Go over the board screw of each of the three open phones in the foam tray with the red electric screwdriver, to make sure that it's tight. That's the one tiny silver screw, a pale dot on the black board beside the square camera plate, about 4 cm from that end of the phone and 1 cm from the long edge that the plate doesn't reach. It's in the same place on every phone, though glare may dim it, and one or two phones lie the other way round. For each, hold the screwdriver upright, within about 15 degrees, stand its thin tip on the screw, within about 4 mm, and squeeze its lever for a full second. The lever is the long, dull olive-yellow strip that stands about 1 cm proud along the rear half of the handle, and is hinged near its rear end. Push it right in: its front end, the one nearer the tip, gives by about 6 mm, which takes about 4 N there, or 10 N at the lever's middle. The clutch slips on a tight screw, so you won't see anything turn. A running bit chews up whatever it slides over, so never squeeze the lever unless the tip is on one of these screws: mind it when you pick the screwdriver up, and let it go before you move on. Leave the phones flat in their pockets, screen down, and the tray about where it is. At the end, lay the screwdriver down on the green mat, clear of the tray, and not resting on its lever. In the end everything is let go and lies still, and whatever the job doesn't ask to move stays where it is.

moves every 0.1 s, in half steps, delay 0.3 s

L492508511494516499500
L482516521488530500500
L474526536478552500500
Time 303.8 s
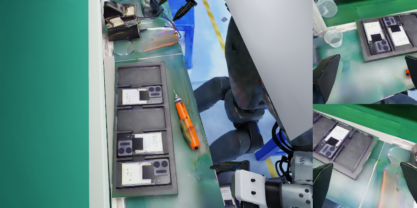C562 R509624404432559457447501585082e571620415 L529628268421558519519494598082e589625280

L468530547471564503500e508484491
L469532554466570507495e510478487
L471530562466572511495
L475526563465570514500
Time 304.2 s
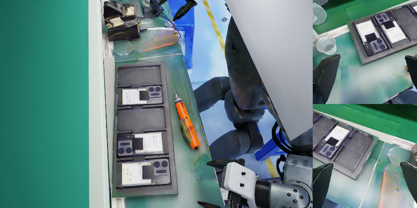C562 R509624404432559457447501585082e571620415 L525631273427561533544504590082e589625279

L480526562463570514500
L484524560461570516500e492476476
L490526561463570518500e490472472
L492524560464568520495
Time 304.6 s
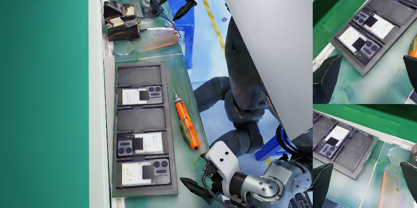C562 R509624404432559457447501585082e571620415 L521636284441564548575524561077e589622277

L492520558466568523495
L497520556466568523500
L499520555466570523500
L502520551468570523500e464480474
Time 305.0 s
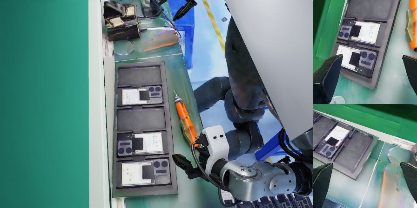C562 R509624404432559457447501585082e571620415 L519641294455570555589542519073e586619273

L504520549470570523500e458478473
L506520550472568524495
L506518550473568526495
L509518546473570526500
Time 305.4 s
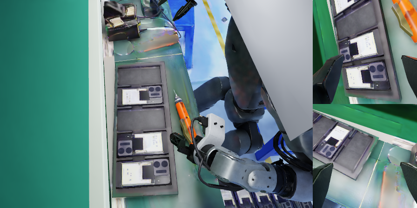C562 R509624404432559457447501585082e571620415 L519644302468577556580553472072e579618269

L511520542473570526500
L514520541473570526500
L514520539473570526500
L514520537473570526495
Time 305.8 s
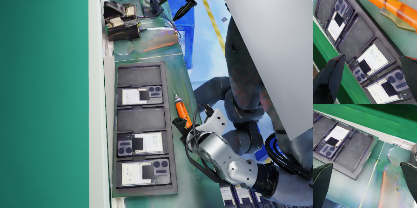C562 R509624404432559457447501585082e571620415 L519646311478581554550557435068e570617267

L516524537474570524495
L516528535474570524500
L517532533474572522500
L515534529474572522500
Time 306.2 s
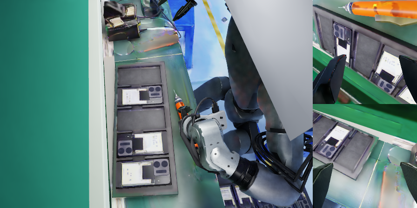C562 R509624404432559457447501585082e571620415 L520649318485586549508551414064e559619268

L516534527474572522500e437502524
L514534527474572522500e439496526
L514532527474572522500
L514532527474572522494
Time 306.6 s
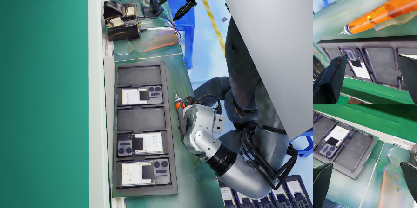C562 R509624404432559457447501585082e571620415 L522654324492591541463536414063e548621272

L513530522472572522494
L509528520472572522500e438484544
L508526515472572520500e440478547
L506522511477560516500
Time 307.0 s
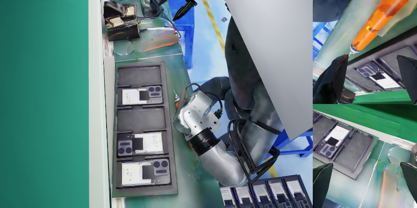C562 R509624404432559457447501585082e571620415 L524659330495595531426517435058e538621279

L507518509484546512500
L499520504491526507500
L493526505495512505500e496504512
L491524505e499502506
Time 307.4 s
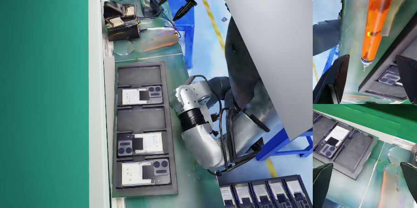C562 R509624404432559457447501585082e571620415 L526663333496598520406503466058e530620286

L489520504
L491508505
L493502505
L489496504
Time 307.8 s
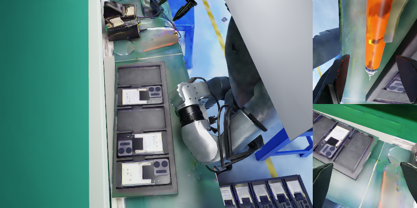C562 R509624404432559457447501585082e571620415 L526667334496598518404501471058e529621288

L493494505
L493494505
L493494505
L495494505
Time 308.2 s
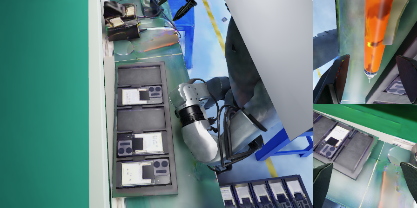C562 R509624404432559457447501585082e571620415 L526668334495598517404501471058e530622289

L495496503
L498498502
hold
hold
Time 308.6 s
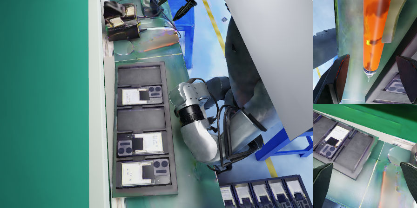C562 R509624404432559457447501585082e571620415 L525668334495598518404500471058e530622289

hold
L497504504
L495510505500504500500
L493518505
L494524501e502504502
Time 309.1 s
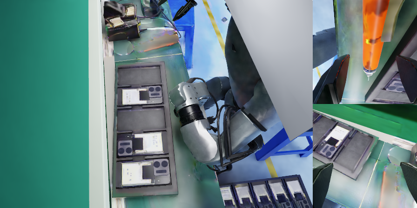C562 R509624404432559457447501585082e571620415 L525668335495598518404500472058e530622289

L494524501e498496500
L494518499
L500518502
L499520504
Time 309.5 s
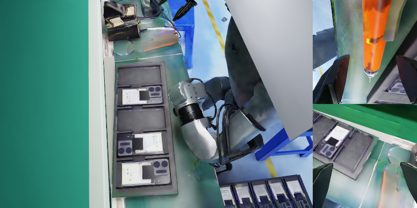C562 R509624404432559457447501585082e571620415 L524671336495598518404500473058e530623291

L501524504e494492499
L500520500e488482496
L500520500
L504524503
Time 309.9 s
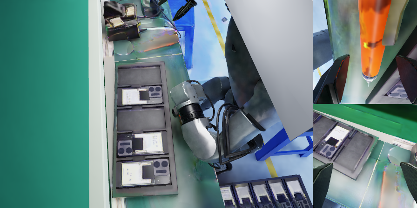C562 R509624404432559457447501585082e571620415 L524674337495598519404500473058e530623291

L500522500
L500514498e494490499
L502508498e492488499
L502504498
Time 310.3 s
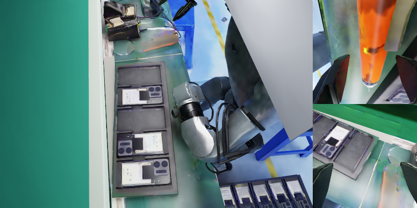C562 R509624404432559457447501585082e571620415 L524677337495598519404500473058e528621291

L506506499
L502504498
L501502496
hold
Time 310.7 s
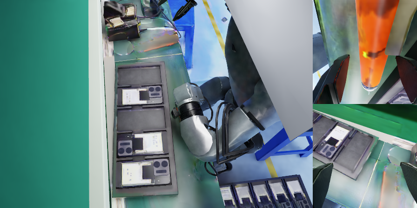C562 R509624404432559457447501585082e571620415 L524677337495598518404500473058e528620290

hold
hold
L500500500500502500460
L500500500500502500460
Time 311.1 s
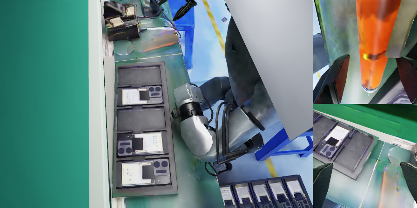C562 R509624404432559457447501585082e571620415 L524678337495598518404500473058e528620290

L498500500500500502460
L498500500500500502469
L500500502500500500469
L500500502500500500468
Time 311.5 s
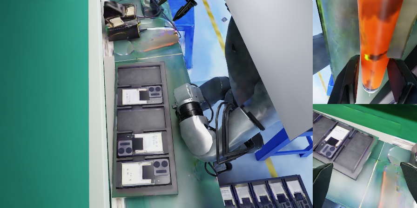C562 R509624404432559457447501585082e571620415 L525678337496598518404501473032e528620290

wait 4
L498478500502496498490
L496456497502494498490
L486432489510474489490
L474424484517456483490
Re515484507 L467430478524442478490e512446441
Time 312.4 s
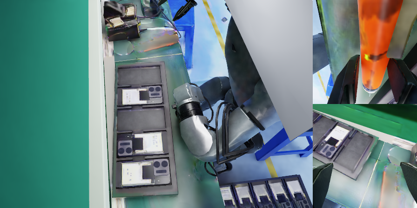C562 R509624404432559457447501585082e571620415 L524675336495598518404500471032e528618289

Re519482507 L464436484530440477490e519454444
L461444481532438477490
R498496500 L459446481534438479490
L457452477535438482490
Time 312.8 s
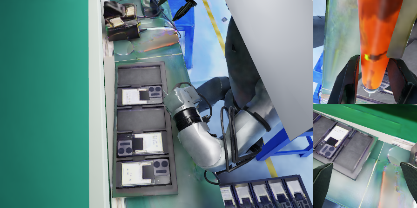C562 R509624404432559457447502585082e572619415 L518665330498597525418513444032e529612281

L456454474537438484490
Re515482505 L452458474539438486490
Re517482505 L450458473538438488490
L453462476542438489490
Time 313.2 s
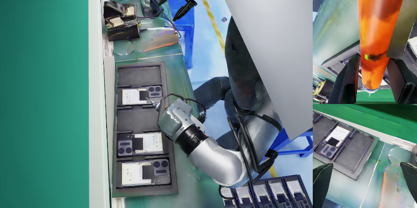C562 R508623404431558456447501585082e573618415 L511658324497591540447533422032e535607273

L457462477544438489490
L463462478547440487490
L465460480549442488490
R497500493 L470462483551444486490
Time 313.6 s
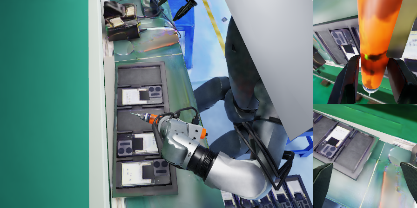C562 R509623404432559456447502585082e575616416 L505654318487583555482552417032e543605268

R494502485500498500500 L473462481553446486490
R489504466498496502500 L477460482553446486490
R486508449496492501500e483506503 L477460480553446488490
R481510430496490501500e471512501 L477460478555446489490e538500492
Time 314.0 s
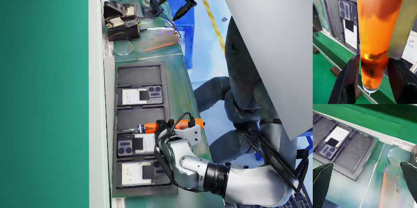C562 R508623404431558457448501585082e574617416 L502652314475569568516572432032e550604265

R480512416494488501500 L479458478557448489490e536502494
R476514399493486503500 L478456474556448491490
R480520391494486501500 L473452469556448495490
R484524378492482501500 L477456466554448493490
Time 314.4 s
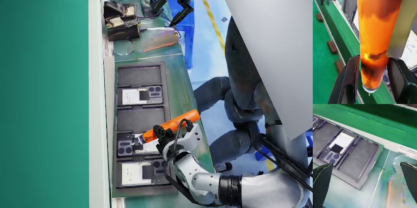C562 R504623393431554452443501582082e568619416 L501650309459553574543583464032e557604263

R487524368490480500500 L482460465556448493490
R489524360489478502500 L484460463556448491490
R492524355491478503500 L487462465558450491490
R498528354493478503500e434532446 L488462462556450491490
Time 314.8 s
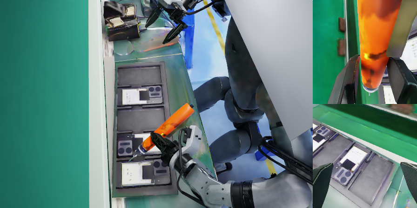C562 R498625374432549445438501578082e556623413 L499646304439536571555584505032e562603263

R502530352493478503500e446524444 L492462460556450493490
R502528356493480507500 L495464459556450493490
R502522354492482509500 L497468457558450493490
R507522361494482511500 L497474457558450491490
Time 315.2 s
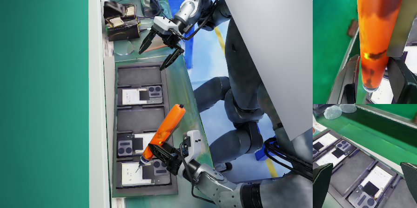C562 R496628349438543434429503570082e544629404 L498643297421522558553571546032e565603262

R512520364494482511500 L501478456556452491490
R515518373494482511500 L505488456557452489490e522504502
R518514377494482511500 L507496457557454487490e524508502
R520512392494484511500 L505502456555454485490
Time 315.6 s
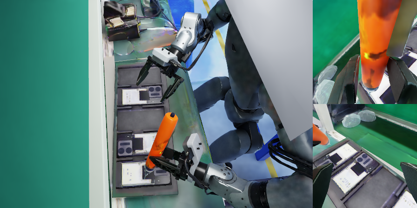C562 R495633326443537427422503563082e538633392 L498641290408513537539547579032e568602262

R521510400494486511500 L503504460553454486490
R520504416494488511500 L507508469545462487490
R520500426494488509500 L508510475536470490490
R517496446495490507500 L506502487521484495490
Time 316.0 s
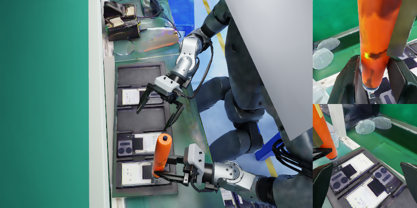C562 R497637307447532422417502556082e535633383 L500644283402517514517515597032e571604263

R515492460495492507500 L501494494510494502490
R512486476497494508500 L500490500
R511482482497496508500 L500488500
R511480486495496505500 L500488500
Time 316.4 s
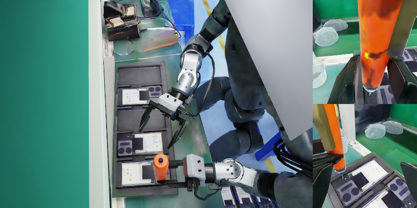C562 R499639298449530419415501553082e534633377 L501647279402522503504500600032e572605263

R510482487495496505500 L500488500
R510482487495496503500 L500490500
R510482489497496504500 L500494502
R508486491 L500496502
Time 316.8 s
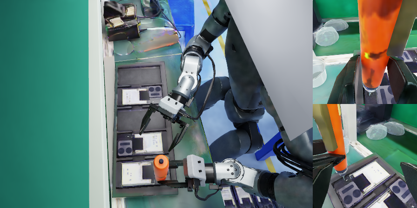C562 R499639297450530419415500553082e534633376 L501646279402521503503499600032e572605263

R505490495 L500496502
R503496496
R502498498
hold
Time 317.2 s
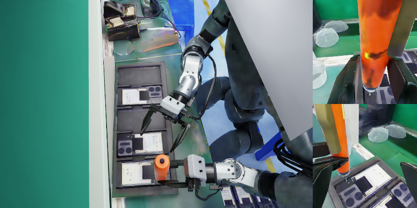C562 R500637296451528418414500551082e534633375 L501646279402520504504499600032e572605263

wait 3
R495508495 L496510499
R489516490 L494518499
R486526486 L494526497
R489528482 L496530497
R492524485 L500528500
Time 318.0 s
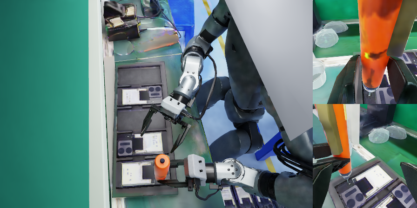C562 R499638295450528418414500551082e534633375 L501646279402519503503499600032e572606263

R494522487 L500524500
R495514493 L500516500
R496508497 L500510500
L500506500
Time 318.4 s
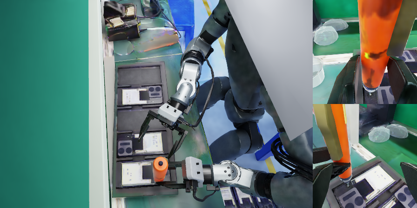C562 R498642292450528418414500552082e534633373 L500650279402519503503499600032e573610264

L500504502
L500504502
hold
hold
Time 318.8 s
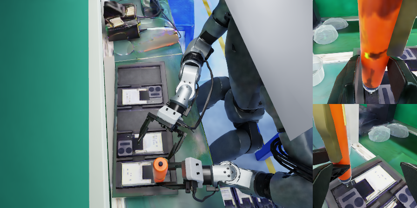C562 R498642292450528418414500552082e534633373 L500651279402519503503499600032e573610265

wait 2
R500502500 L500506500
R500504500 L502508500
R500504500 L502510500
R502506500 L504512501
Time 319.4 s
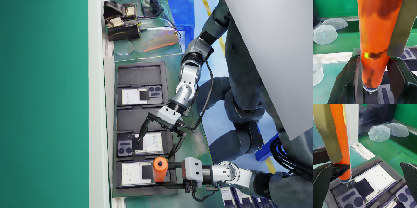C562 R498643292450528418414499552082e534633373 L500651279402519504503499600032e573611265

R502504502 L504512501
R500504502 L504512501
R500504502 L506512501
R500504502 L506512499
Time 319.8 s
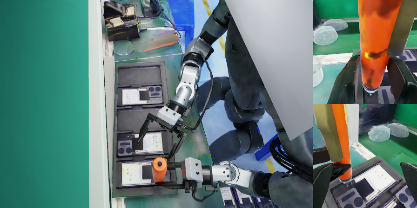C562 R498643292450528418414499551082e534633373 L500651279402517503503499600032e573612265

R500504502 L506512501
L504512501
L504510501
L504510501
L504510501
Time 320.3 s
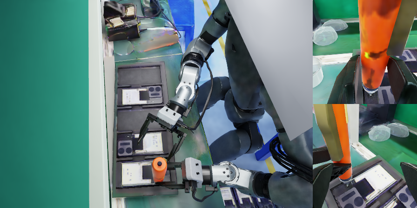C562 R498643292450528418414499551082e534633373 L500651279402517504503499600032e573612265

R497500493 L504508501
R494498487 L504508499
R491498482 L504508501
R485494479 L504508501
R487496484 L504510501
R488496486 L504508501
R492494488 L504508501
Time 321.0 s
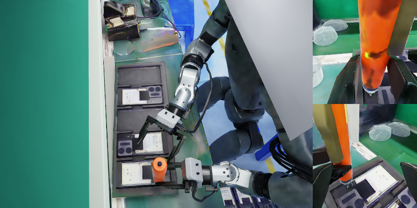C562 R497644289451529418414500551082e533632371 L500651279402517504503499600032e573612265

R493494491 L504506501
R495496493 L504506503
R495494495 L503506505
R497494495 L503506505
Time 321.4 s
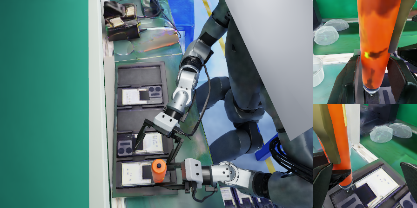C562 R496644288452528417414500550082e533631369 L500651279402517502502499600032e573612265

R497494495 L503506507
R496494497 L505506507
R496494497 L505504507
R497494495 L505504507
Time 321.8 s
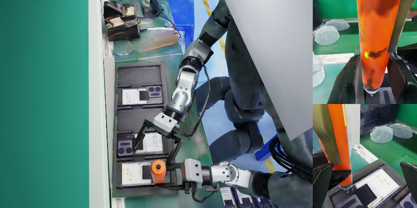C562 R496644287452528417414500550082e533632369 L500651278401517502502498600032e573612265

R496494497 L503504507
R496494497 L503504507
R496494497 L503504507
R496494497 L503504507
R496494497 L505504507
R496494497 L505504507
R496494497 L503504507
R496494497 L503504507
R496494497 L503504507
R496494497 L503504507
R496494497 L503504507
R496494497 L505504507
R496494497 L505504507
R503494507 L503504507
R509494518 L503504507
R514494523 L503504507
R514494523 L503504507
R512486516 L499498506
R506478513 L493488505
R503466507 L493474505
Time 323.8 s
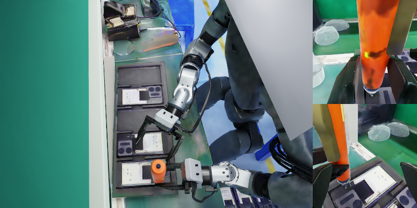C562 R497644291450528418414499552082e533632372 L500651279402517503502499600032e573611265

R501456504 L496462501
R502448512 L491444507
R505444521 L482426509505498509490
R495452554498506500500 L457420539508506515490
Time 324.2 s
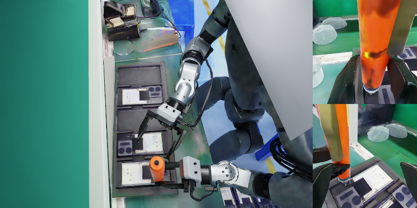C562 R497640293450528418414498551082e533633374 L501651280403524506506501600032e572608264

R482462582498510500500 L441428565507512517490
R468476594498516500500 L429448588506518515490
R463486589496518499500e518508548 L428462591504520513490
R454496584496520499500e523508542 L428476593502522511490
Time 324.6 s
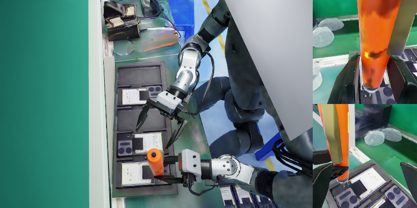C562 R496632302447528420416498555082e533632378 L496644286403524510510500600032e569605263

R444502582498524502500 L430486592501522508490e453574529
R436508581500526502500 L429496586499520508490e447574538
R436516579498526502500 L428500579498518510490
R452520557498518502500 L439490549500510514490
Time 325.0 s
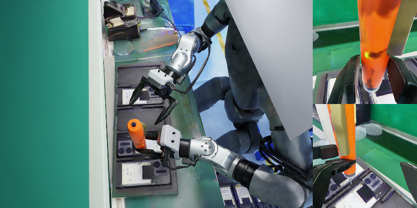C562 R488633318438529427424500565082e536633387 L485643304406522524524497597032e562615266

R468520535498512502500 L461494528500506512490
R483510515 L477486506502500512490
R490504509 L480466501504498515490
R495500505 L480454499505498517490
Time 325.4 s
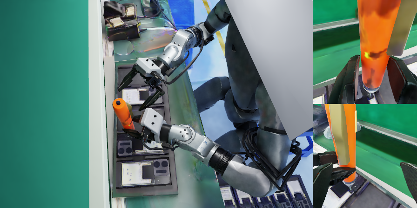C562 R480636328430527434432500573082e538633392 L478650316409525533534498594032e555625272

R497500504 L482454499506498515490
R497500504 L482454499506498515490
R497500504 L482454499506498515490
R497500504 L486460500506498513490
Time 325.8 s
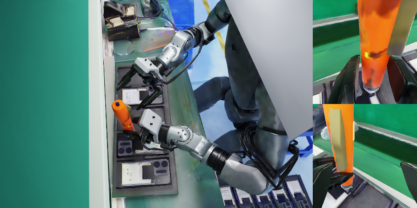C562 R479636328429527435432500574082e539634392 L477651316409526534534499594032e554626273

L490472500504498511490
L494486499503498507490
L496494499
hold
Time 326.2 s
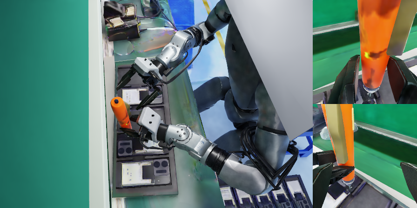C562 R479636329429527435433500574082e539634392 L476647316408520534534499594032e554625273

hold
hold
hold
R497510495 L500508498
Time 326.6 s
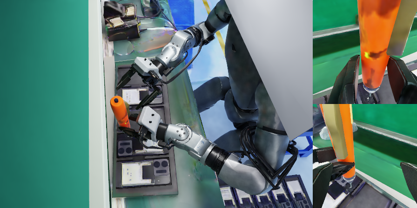C562 R479636329429527435433500574082e539634392 L475646316408518534534498594032e554625273

R495518493 L499516494
R491524490 L501522494
R491522490 L503528496
R491520492 L504528501
R493514493 L506526501
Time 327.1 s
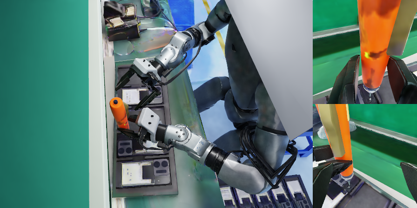C562 R478639329428527436433500575082e539634392 L474647315407517533533499594032e554626274

R497506493 L506518501
R501502494 L506512501
R503498492 L506508503
R503496492 L505508505
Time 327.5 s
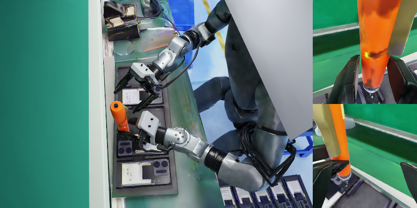C562 R476643329428528436434500575082e539634392 L474650315407517532533499595032e554628275

R503498494 L505508505
R503498494 L506506503
R503498494 L504504501
R501498496
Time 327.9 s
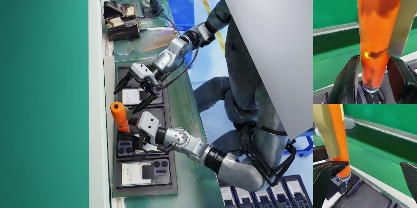C562 R476642329428527436433500575082e539634392 L474651315407517533533499594032e554628275

hold
hold
hold
hold
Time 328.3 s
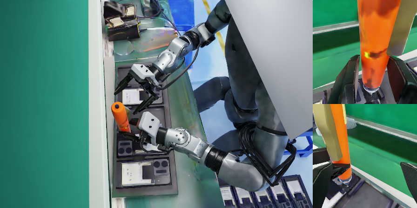C562 R477642328429527435433500574082e539634391 L475651315407518533533499594032e554628275

R500500502 L500500502
R501500504 L501502504
R502502502 L502504502
R502502502 L502506502
R502506502 L502508500
R502508502 L502510500
R502508502 L502510498
R502506502 L502510498
R502504502 L502510500
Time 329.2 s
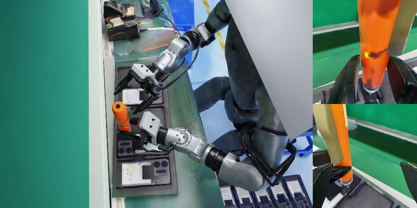C562 R477642328429527435433500574082e539634391 L475651316407517533533499594032e555628275

R502504502 L502510500
R502504502 L502510498
R502504502 L502510498
L502508498
L502508500
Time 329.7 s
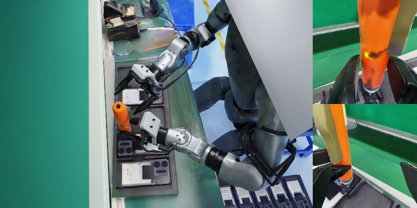C562 R477643328429527435433500574082e539634392 L475651316407516533533499594032e555628276

L500508500
L500508500
L500506500
R497500495 L502506500
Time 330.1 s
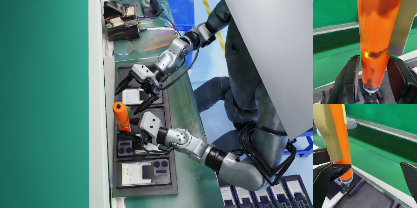C562 R477643328429527435433500574082e539634391 L475651316407516533533498594032e555628276

R492502488 L502506500
R486502486 L502506500
R483498483 L502506500
R484496487 L502506500
R486496489 L502506500
R489496490 L502506498
R491496492 L500504498
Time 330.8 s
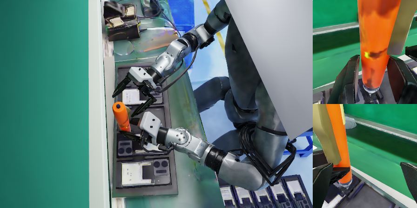C562 R475644326429528436433500574082e538634390 L475651316407516533533498594032e555628276

R495496493 L502504500
R495496493 L502504500
R497496495 L502502500
R497496495 L502502502
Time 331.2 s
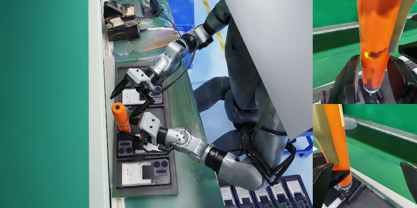C562 R474644325429527435432500574082e537634389 L475651315407516532532498595032e555628276

R497496495 L504502503
R497496495 L504502503
R497496495 L504502503
R497496495 L502502502
R497496495
R497496495 L502502502
R497496495 L504502503
R497496495
R497496495
R497496495
R497496495
R497496495
R497496495
R497496495 L504502503
R497496495
R497496495 L502502502
R506496503 L502502502
R514496511 L502502502
R522494514 L502502500
R522492514
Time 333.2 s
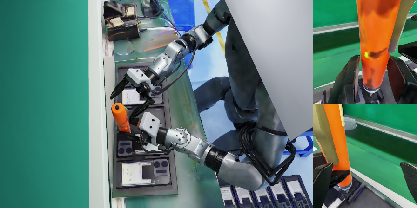C562 R474644325429527435432500574082e537634389 L475651315407516532532498595032e555628276

R514484514 L498496502
R506478513 L491488503
R502464511 L493470503
R503454507 L496454501
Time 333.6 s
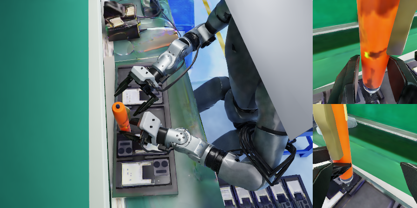C562 R477643328429528435432499574082e539634391 L475651316407516533533499594032e554628275

R517442519498502500500 L502434512504502503490
R531438534500504500500 L504414525505502507490
R560450565500512500500 L521410558508510513490
R581468586498518498500 L536418587510518516490
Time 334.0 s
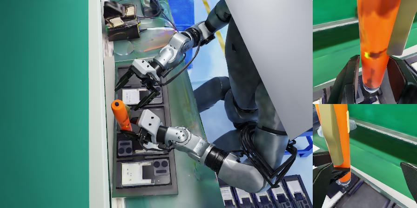C562 R478637330429527436433499574082e541633394 L477651317410525534536500593032e554626274

R588484596498522500500 L551444606508522515490
R580486590497522504500 L558458613508524515490e499536532
R571498585497522506500 L559474611508524515490e503546541
R573504571488520502500 L560486605508522513490
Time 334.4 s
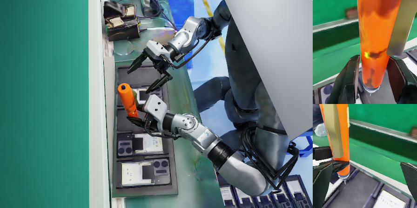C562 R490633345423530444442500581082e550629404 L484644329413525543545500590032e553626274

R550502541479516503500 L539494571506514513490
R523498522488510508500e548480504 L521494544506508511490
R505500509495504507500 L501488516507500509490
R503504505 L494476509511500510490
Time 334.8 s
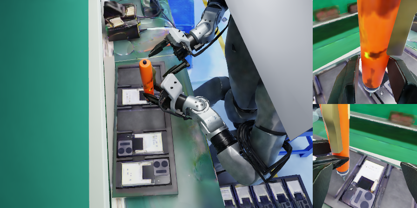C562 R503636360416530455453499588082e562614420 L496646348421524556558500582032e554632279

R502504502 L493468507513498510490
R504504501 L491466505513498510490
R504506503 L491466505513498510490
R504504503 L491466505513498510490
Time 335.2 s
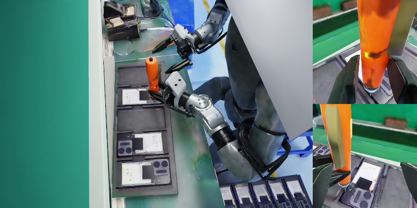C562 R503635361414526456455499589082e566613420 L497649348421525556558502581032e554633281

L491472503509498508490
L494482501505498505490
L496486501
L498490502
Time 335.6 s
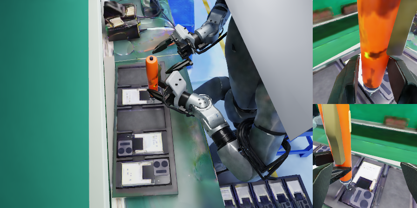C562 R503636361414526457455500589082e566613420 L496647349420520557558501582032e554633281

L498494500
hold
hold
hold
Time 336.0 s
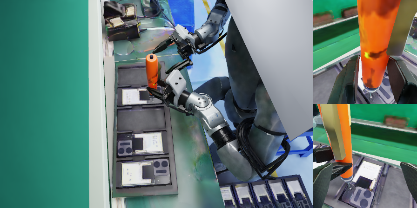C562 R503636361414526457455500589082e567613420 L496645349420519557558500582032e554633282

hold
R498508502 L502510502
R497518504 L503518505
R493526503 L503528505
R492528499 L506534503
R492524497 L504530501
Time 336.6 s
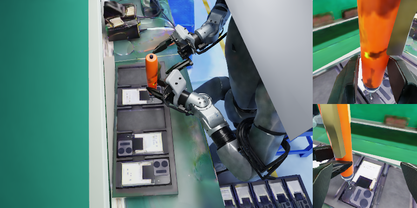C562 R503637362414526457455499589082e567613420 L495645349419517556557500582032e554634282

R492520497 L504526501
R496512497 L506520501
R498506498 L506514501
L506510501
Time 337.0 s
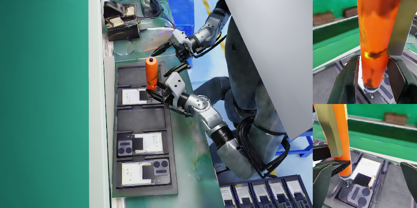C562 R502641362414527457455499589082e567615419 L495649349419517556557501582032e555634283

L506508501
L506510501
L506508501
L504508501
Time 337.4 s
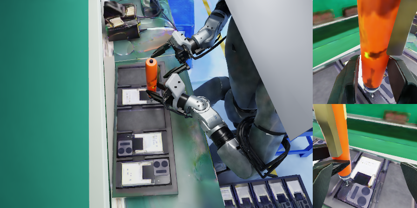C562 R501642362414527457455499589082e567616418 L496650349419518556557501582032e556635283

L502504500
hold
hold
hold
R502500500 L504502503
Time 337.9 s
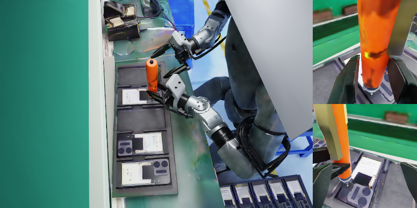C562 R501642362414527457455499589082e567616418 L496651349419518556557501582032e556635283

R504500503 L506502503
R504502503 L504504503
R504504503 L502504500
R502506502 L500506500
R504508501 L502508498
R502506500 L500508498
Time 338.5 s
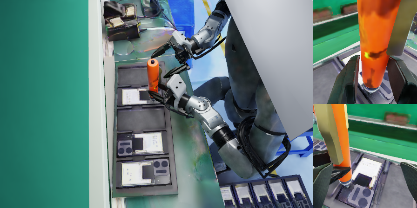C562 R501642362414526456455499589082e567616418 L497651350419518556557501582032e556635283

R502504500 L502506500
L500506500
R502502500 L500508500
R502502500 L502508500
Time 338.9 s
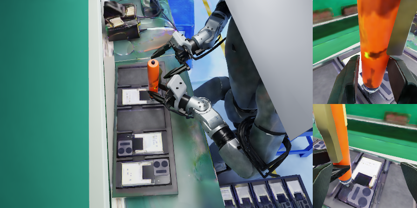C562 R502642362414526456455499589082e567616418 L497651350419517556557500582032e557635283

L502506500
L502506500
L502506500
L500506498
L502506498
L502506500
L502504500
L500504500
L500504500
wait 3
R494502497
R489504494
R485506493
R483506495
R485506495
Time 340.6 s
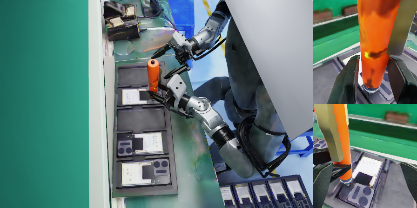C562 R501642361414526456455499589082e567617418 L497651350419517556557500582032e556635284

R487504496
R490504498
R492502499
R494502499
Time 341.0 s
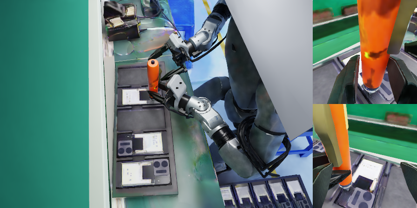C562 R499643360414526456454499589082e565619417 L497651350419517556557500582032e556635284

R494502501
R494502501
R494500501
R494500501
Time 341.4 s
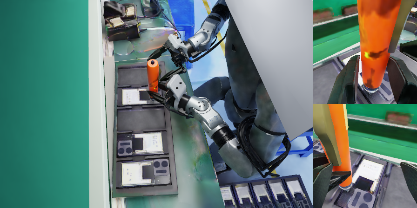C562 R499643359414527456454499589082e564619417 L497651350419517556557500582032e556635284

hold
R496498501
R496500501
hold
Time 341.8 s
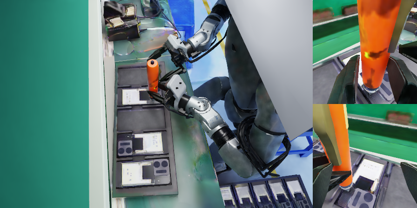C562 R498643359415527456454500589082e565619417 L496651350419517556557500582032e556635284

R496498501
R496498501
R496498501
R496498501
R496498501
R496498501
hold
hold
R496498501
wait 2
R507498507
R518498511
R524498514
R522492512
R514484512 L497494504
R508476513 L493486507
R509466518 L493466505
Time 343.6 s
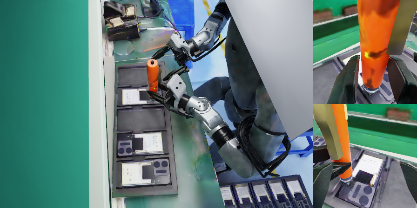C562 R502644362414528457455500589082e567616418 L496651350419517556557500582032e556635284

R517462521 L496448499
R514456529 L491416480492512511490
R504450535 L481388458486524524490
R491450545 L477394441475532528490
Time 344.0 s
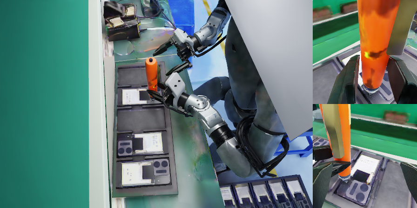C562 R505640365414528456454499589082e569609421 L497651351421523557559501581032e554632281

R479450553 L485412445474536524490
R467454555495500505500e476420510 L490434440467534517490e509414447
R460458558497502506500e475430504 L490444436463532514490e515416458
R459464550497502508500 L499460433461528506490
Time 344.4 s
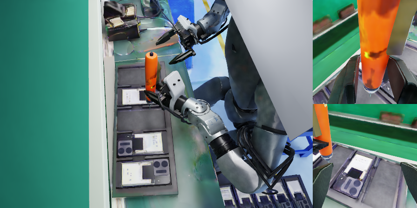C562 R505634373415529456454499589082e569597424 L495641340430529565571522567032e552621271

R462468546499504506500 L502472427456524499490
R473478528499502506500 L508482424457520493490
R485488516 L513488421455518489490
R493494507 L518496414454512484490
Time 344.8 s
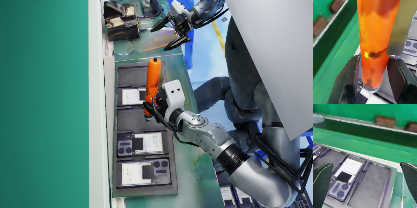C562 R500629381415528456454500589082e566587425 L496639326444550566583535544032e554605264

R495498507 L521498412454508482490
R495498507 L527504409453504480490
R497498506 L531508408453500478490
R497498504 L536510407455498476490
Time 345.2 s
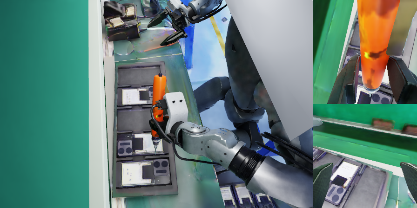C562 R499628382414527456454500589082e566585425 L503642310459575552591532526032e558593263

L541514412458496475490
L542520418461494477490
Re490492500 L543526422463492478490
Re488490500 L549534427467490476490
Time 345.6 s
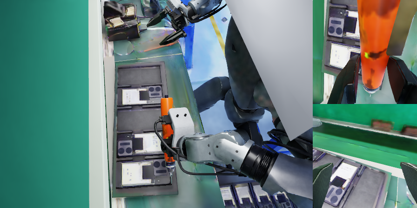C562 R498627383414526456454499589082e565585425 L512646294477593529596518519032e561588263

L550538429469490479490
L552538432469490481490
L553536436468492483490
L550540441470494485490
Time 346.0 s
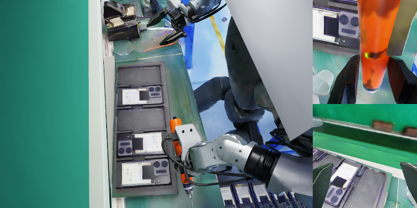C562 R498627382414526455454499589082e564584425 L522653282493599509597504522032e562587263

L549544447470496487490
L531542462479500494490
L513536472484500499490
L497530481491500503490
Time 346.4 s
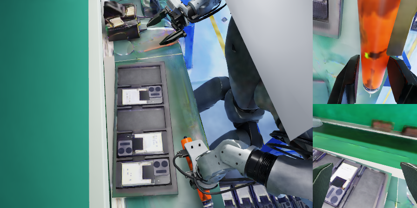C562 R498627382414526456454499589082e564584425 L534662273508599493596495527032e562589263

L491530482493500505490
L490526484493500505490e504530499
L490522486495502505490e506528499
Re490492500 L482506487495500507490
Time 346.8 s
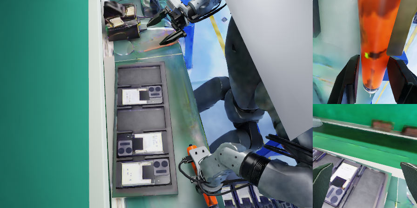C562 R498627382414526456454499589082e564584425 L537669271510599488596493527032e562595262

Re490492500 L470492485494502511490
L477492490496502510490
L483492491497502506490
L483492491497502508490
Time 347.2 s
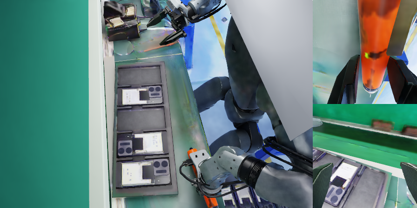C562 R499627382415527455453499588082e564584425 L538673271510599487596494527032e562599262

L486492489497500506490
L487494492
L495498495
L496498497
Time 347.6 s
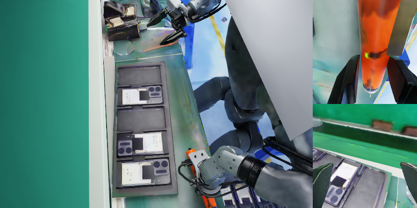C562 R498627382414526456454499589082e563583424 L537672270509599487596495527032e562599262

hold
hold
hold
L500502500
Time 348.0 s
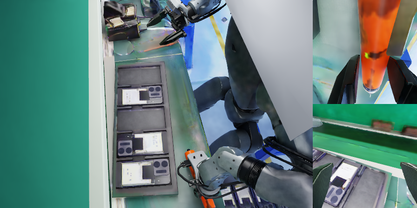C562 R498627382414526455454499589082e563583424 L536672270508599486596496527032e562599262

L500506500
L500508500
L500510500
L502510500
L502510500
L502510500
L502512500
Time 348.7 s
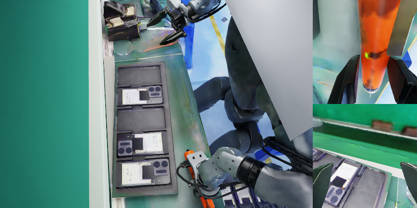C562 R498627382414526455454499589082e563583424 L536673269508599486596496528032e562599262

L502512500
L502508500
L502508500
L502510500
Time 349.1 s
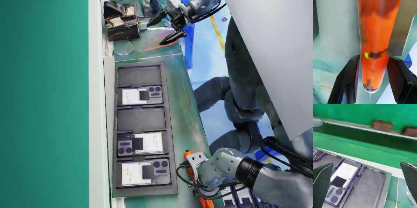C562 R498627382414526455454499589082e563583424 L535675270508599486596496528032e562600262

L502510500
L502508500
L504508501
L504510501
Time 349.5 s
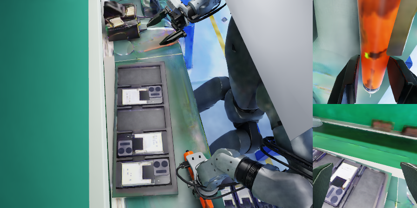C562 R498627382414526455454499589082e563583424 L535676270508599486596496528032e562601262

L504510501
L504512501
L506512501
L506512501
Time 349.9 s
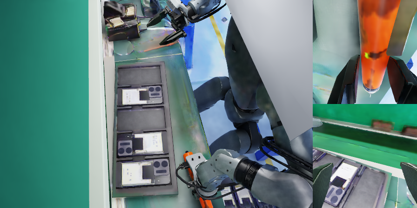C562 R498627382414526455454499589082e563583424 L535677269508599486596496528032e561602262

L504512501
L500500500
hold
hold
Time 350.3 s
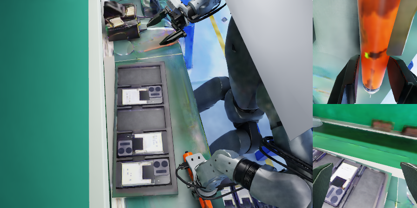C562 R498627382414526455454499589082e563583424 L535677270508599486596496528032e561603262

hold
L502504502
L502506502
L502506502500500500525
L502506502500500500525
L502506502500500500520
L504504501
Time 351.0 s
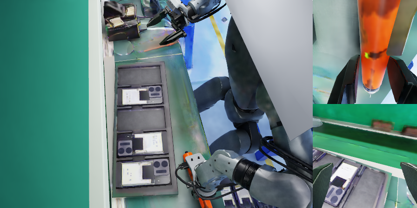C562 R498627382414526455454499589082e563583424 L535677269508599486596496528035e561603262

L506504501
L504502501
L504502501
L504490503
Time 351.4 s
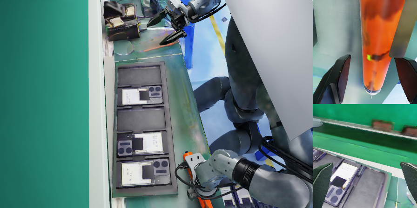C562 R498627382414526456454499589082e563583424 L535678270508599486596497527055e561604263

L502476502
L498450510
L495432515
L492418521
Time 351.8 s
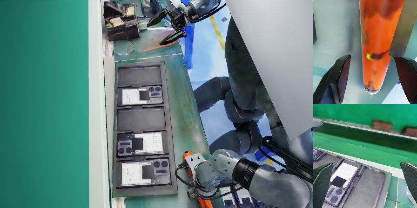C562 R498627382414526456454499589082e563583424 L535676269507599485596497527055e561602262

L494414523
L494430521
L497446518
L500472512
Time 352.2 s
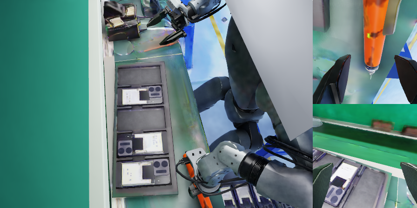C562 R498627382414526456454499589082e563583424 L534663270507598484596497527055e562594262

L499486508
L499496506
L498496502
L498498502
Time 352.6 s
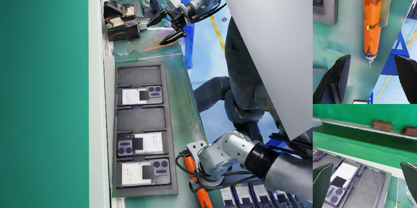C562 R498627382414526456454499589082e563583424 L534657272508599485596497527055e562589263

L498498502
hold
hold
hold
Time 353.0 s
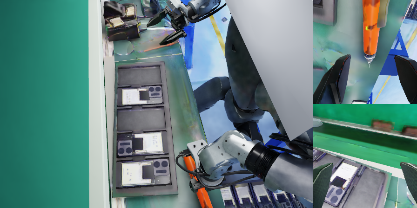C562 R498627382414526456454499589082e563583424 L534656272508599485596497528055e562588263

hold
hold
hold
hold
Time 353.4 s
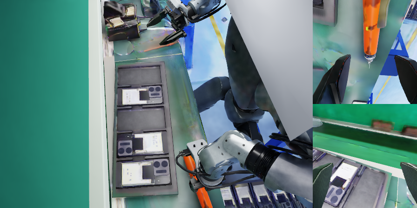C562 R498627382414526456454499589082e563583424 L534656272508599485596497528055e562588263

hold
hold
hold
hold
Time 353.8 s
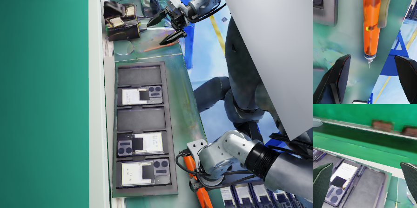C562 R498627382414526456454499589082e563583424 L534656272508599485596497528055e562588263

hold
hold
hold
hold
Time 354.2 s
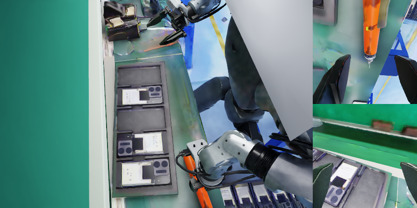C562 R498627382414526456454499589082e563583424 L534656272508599485596497528055e562588263

done
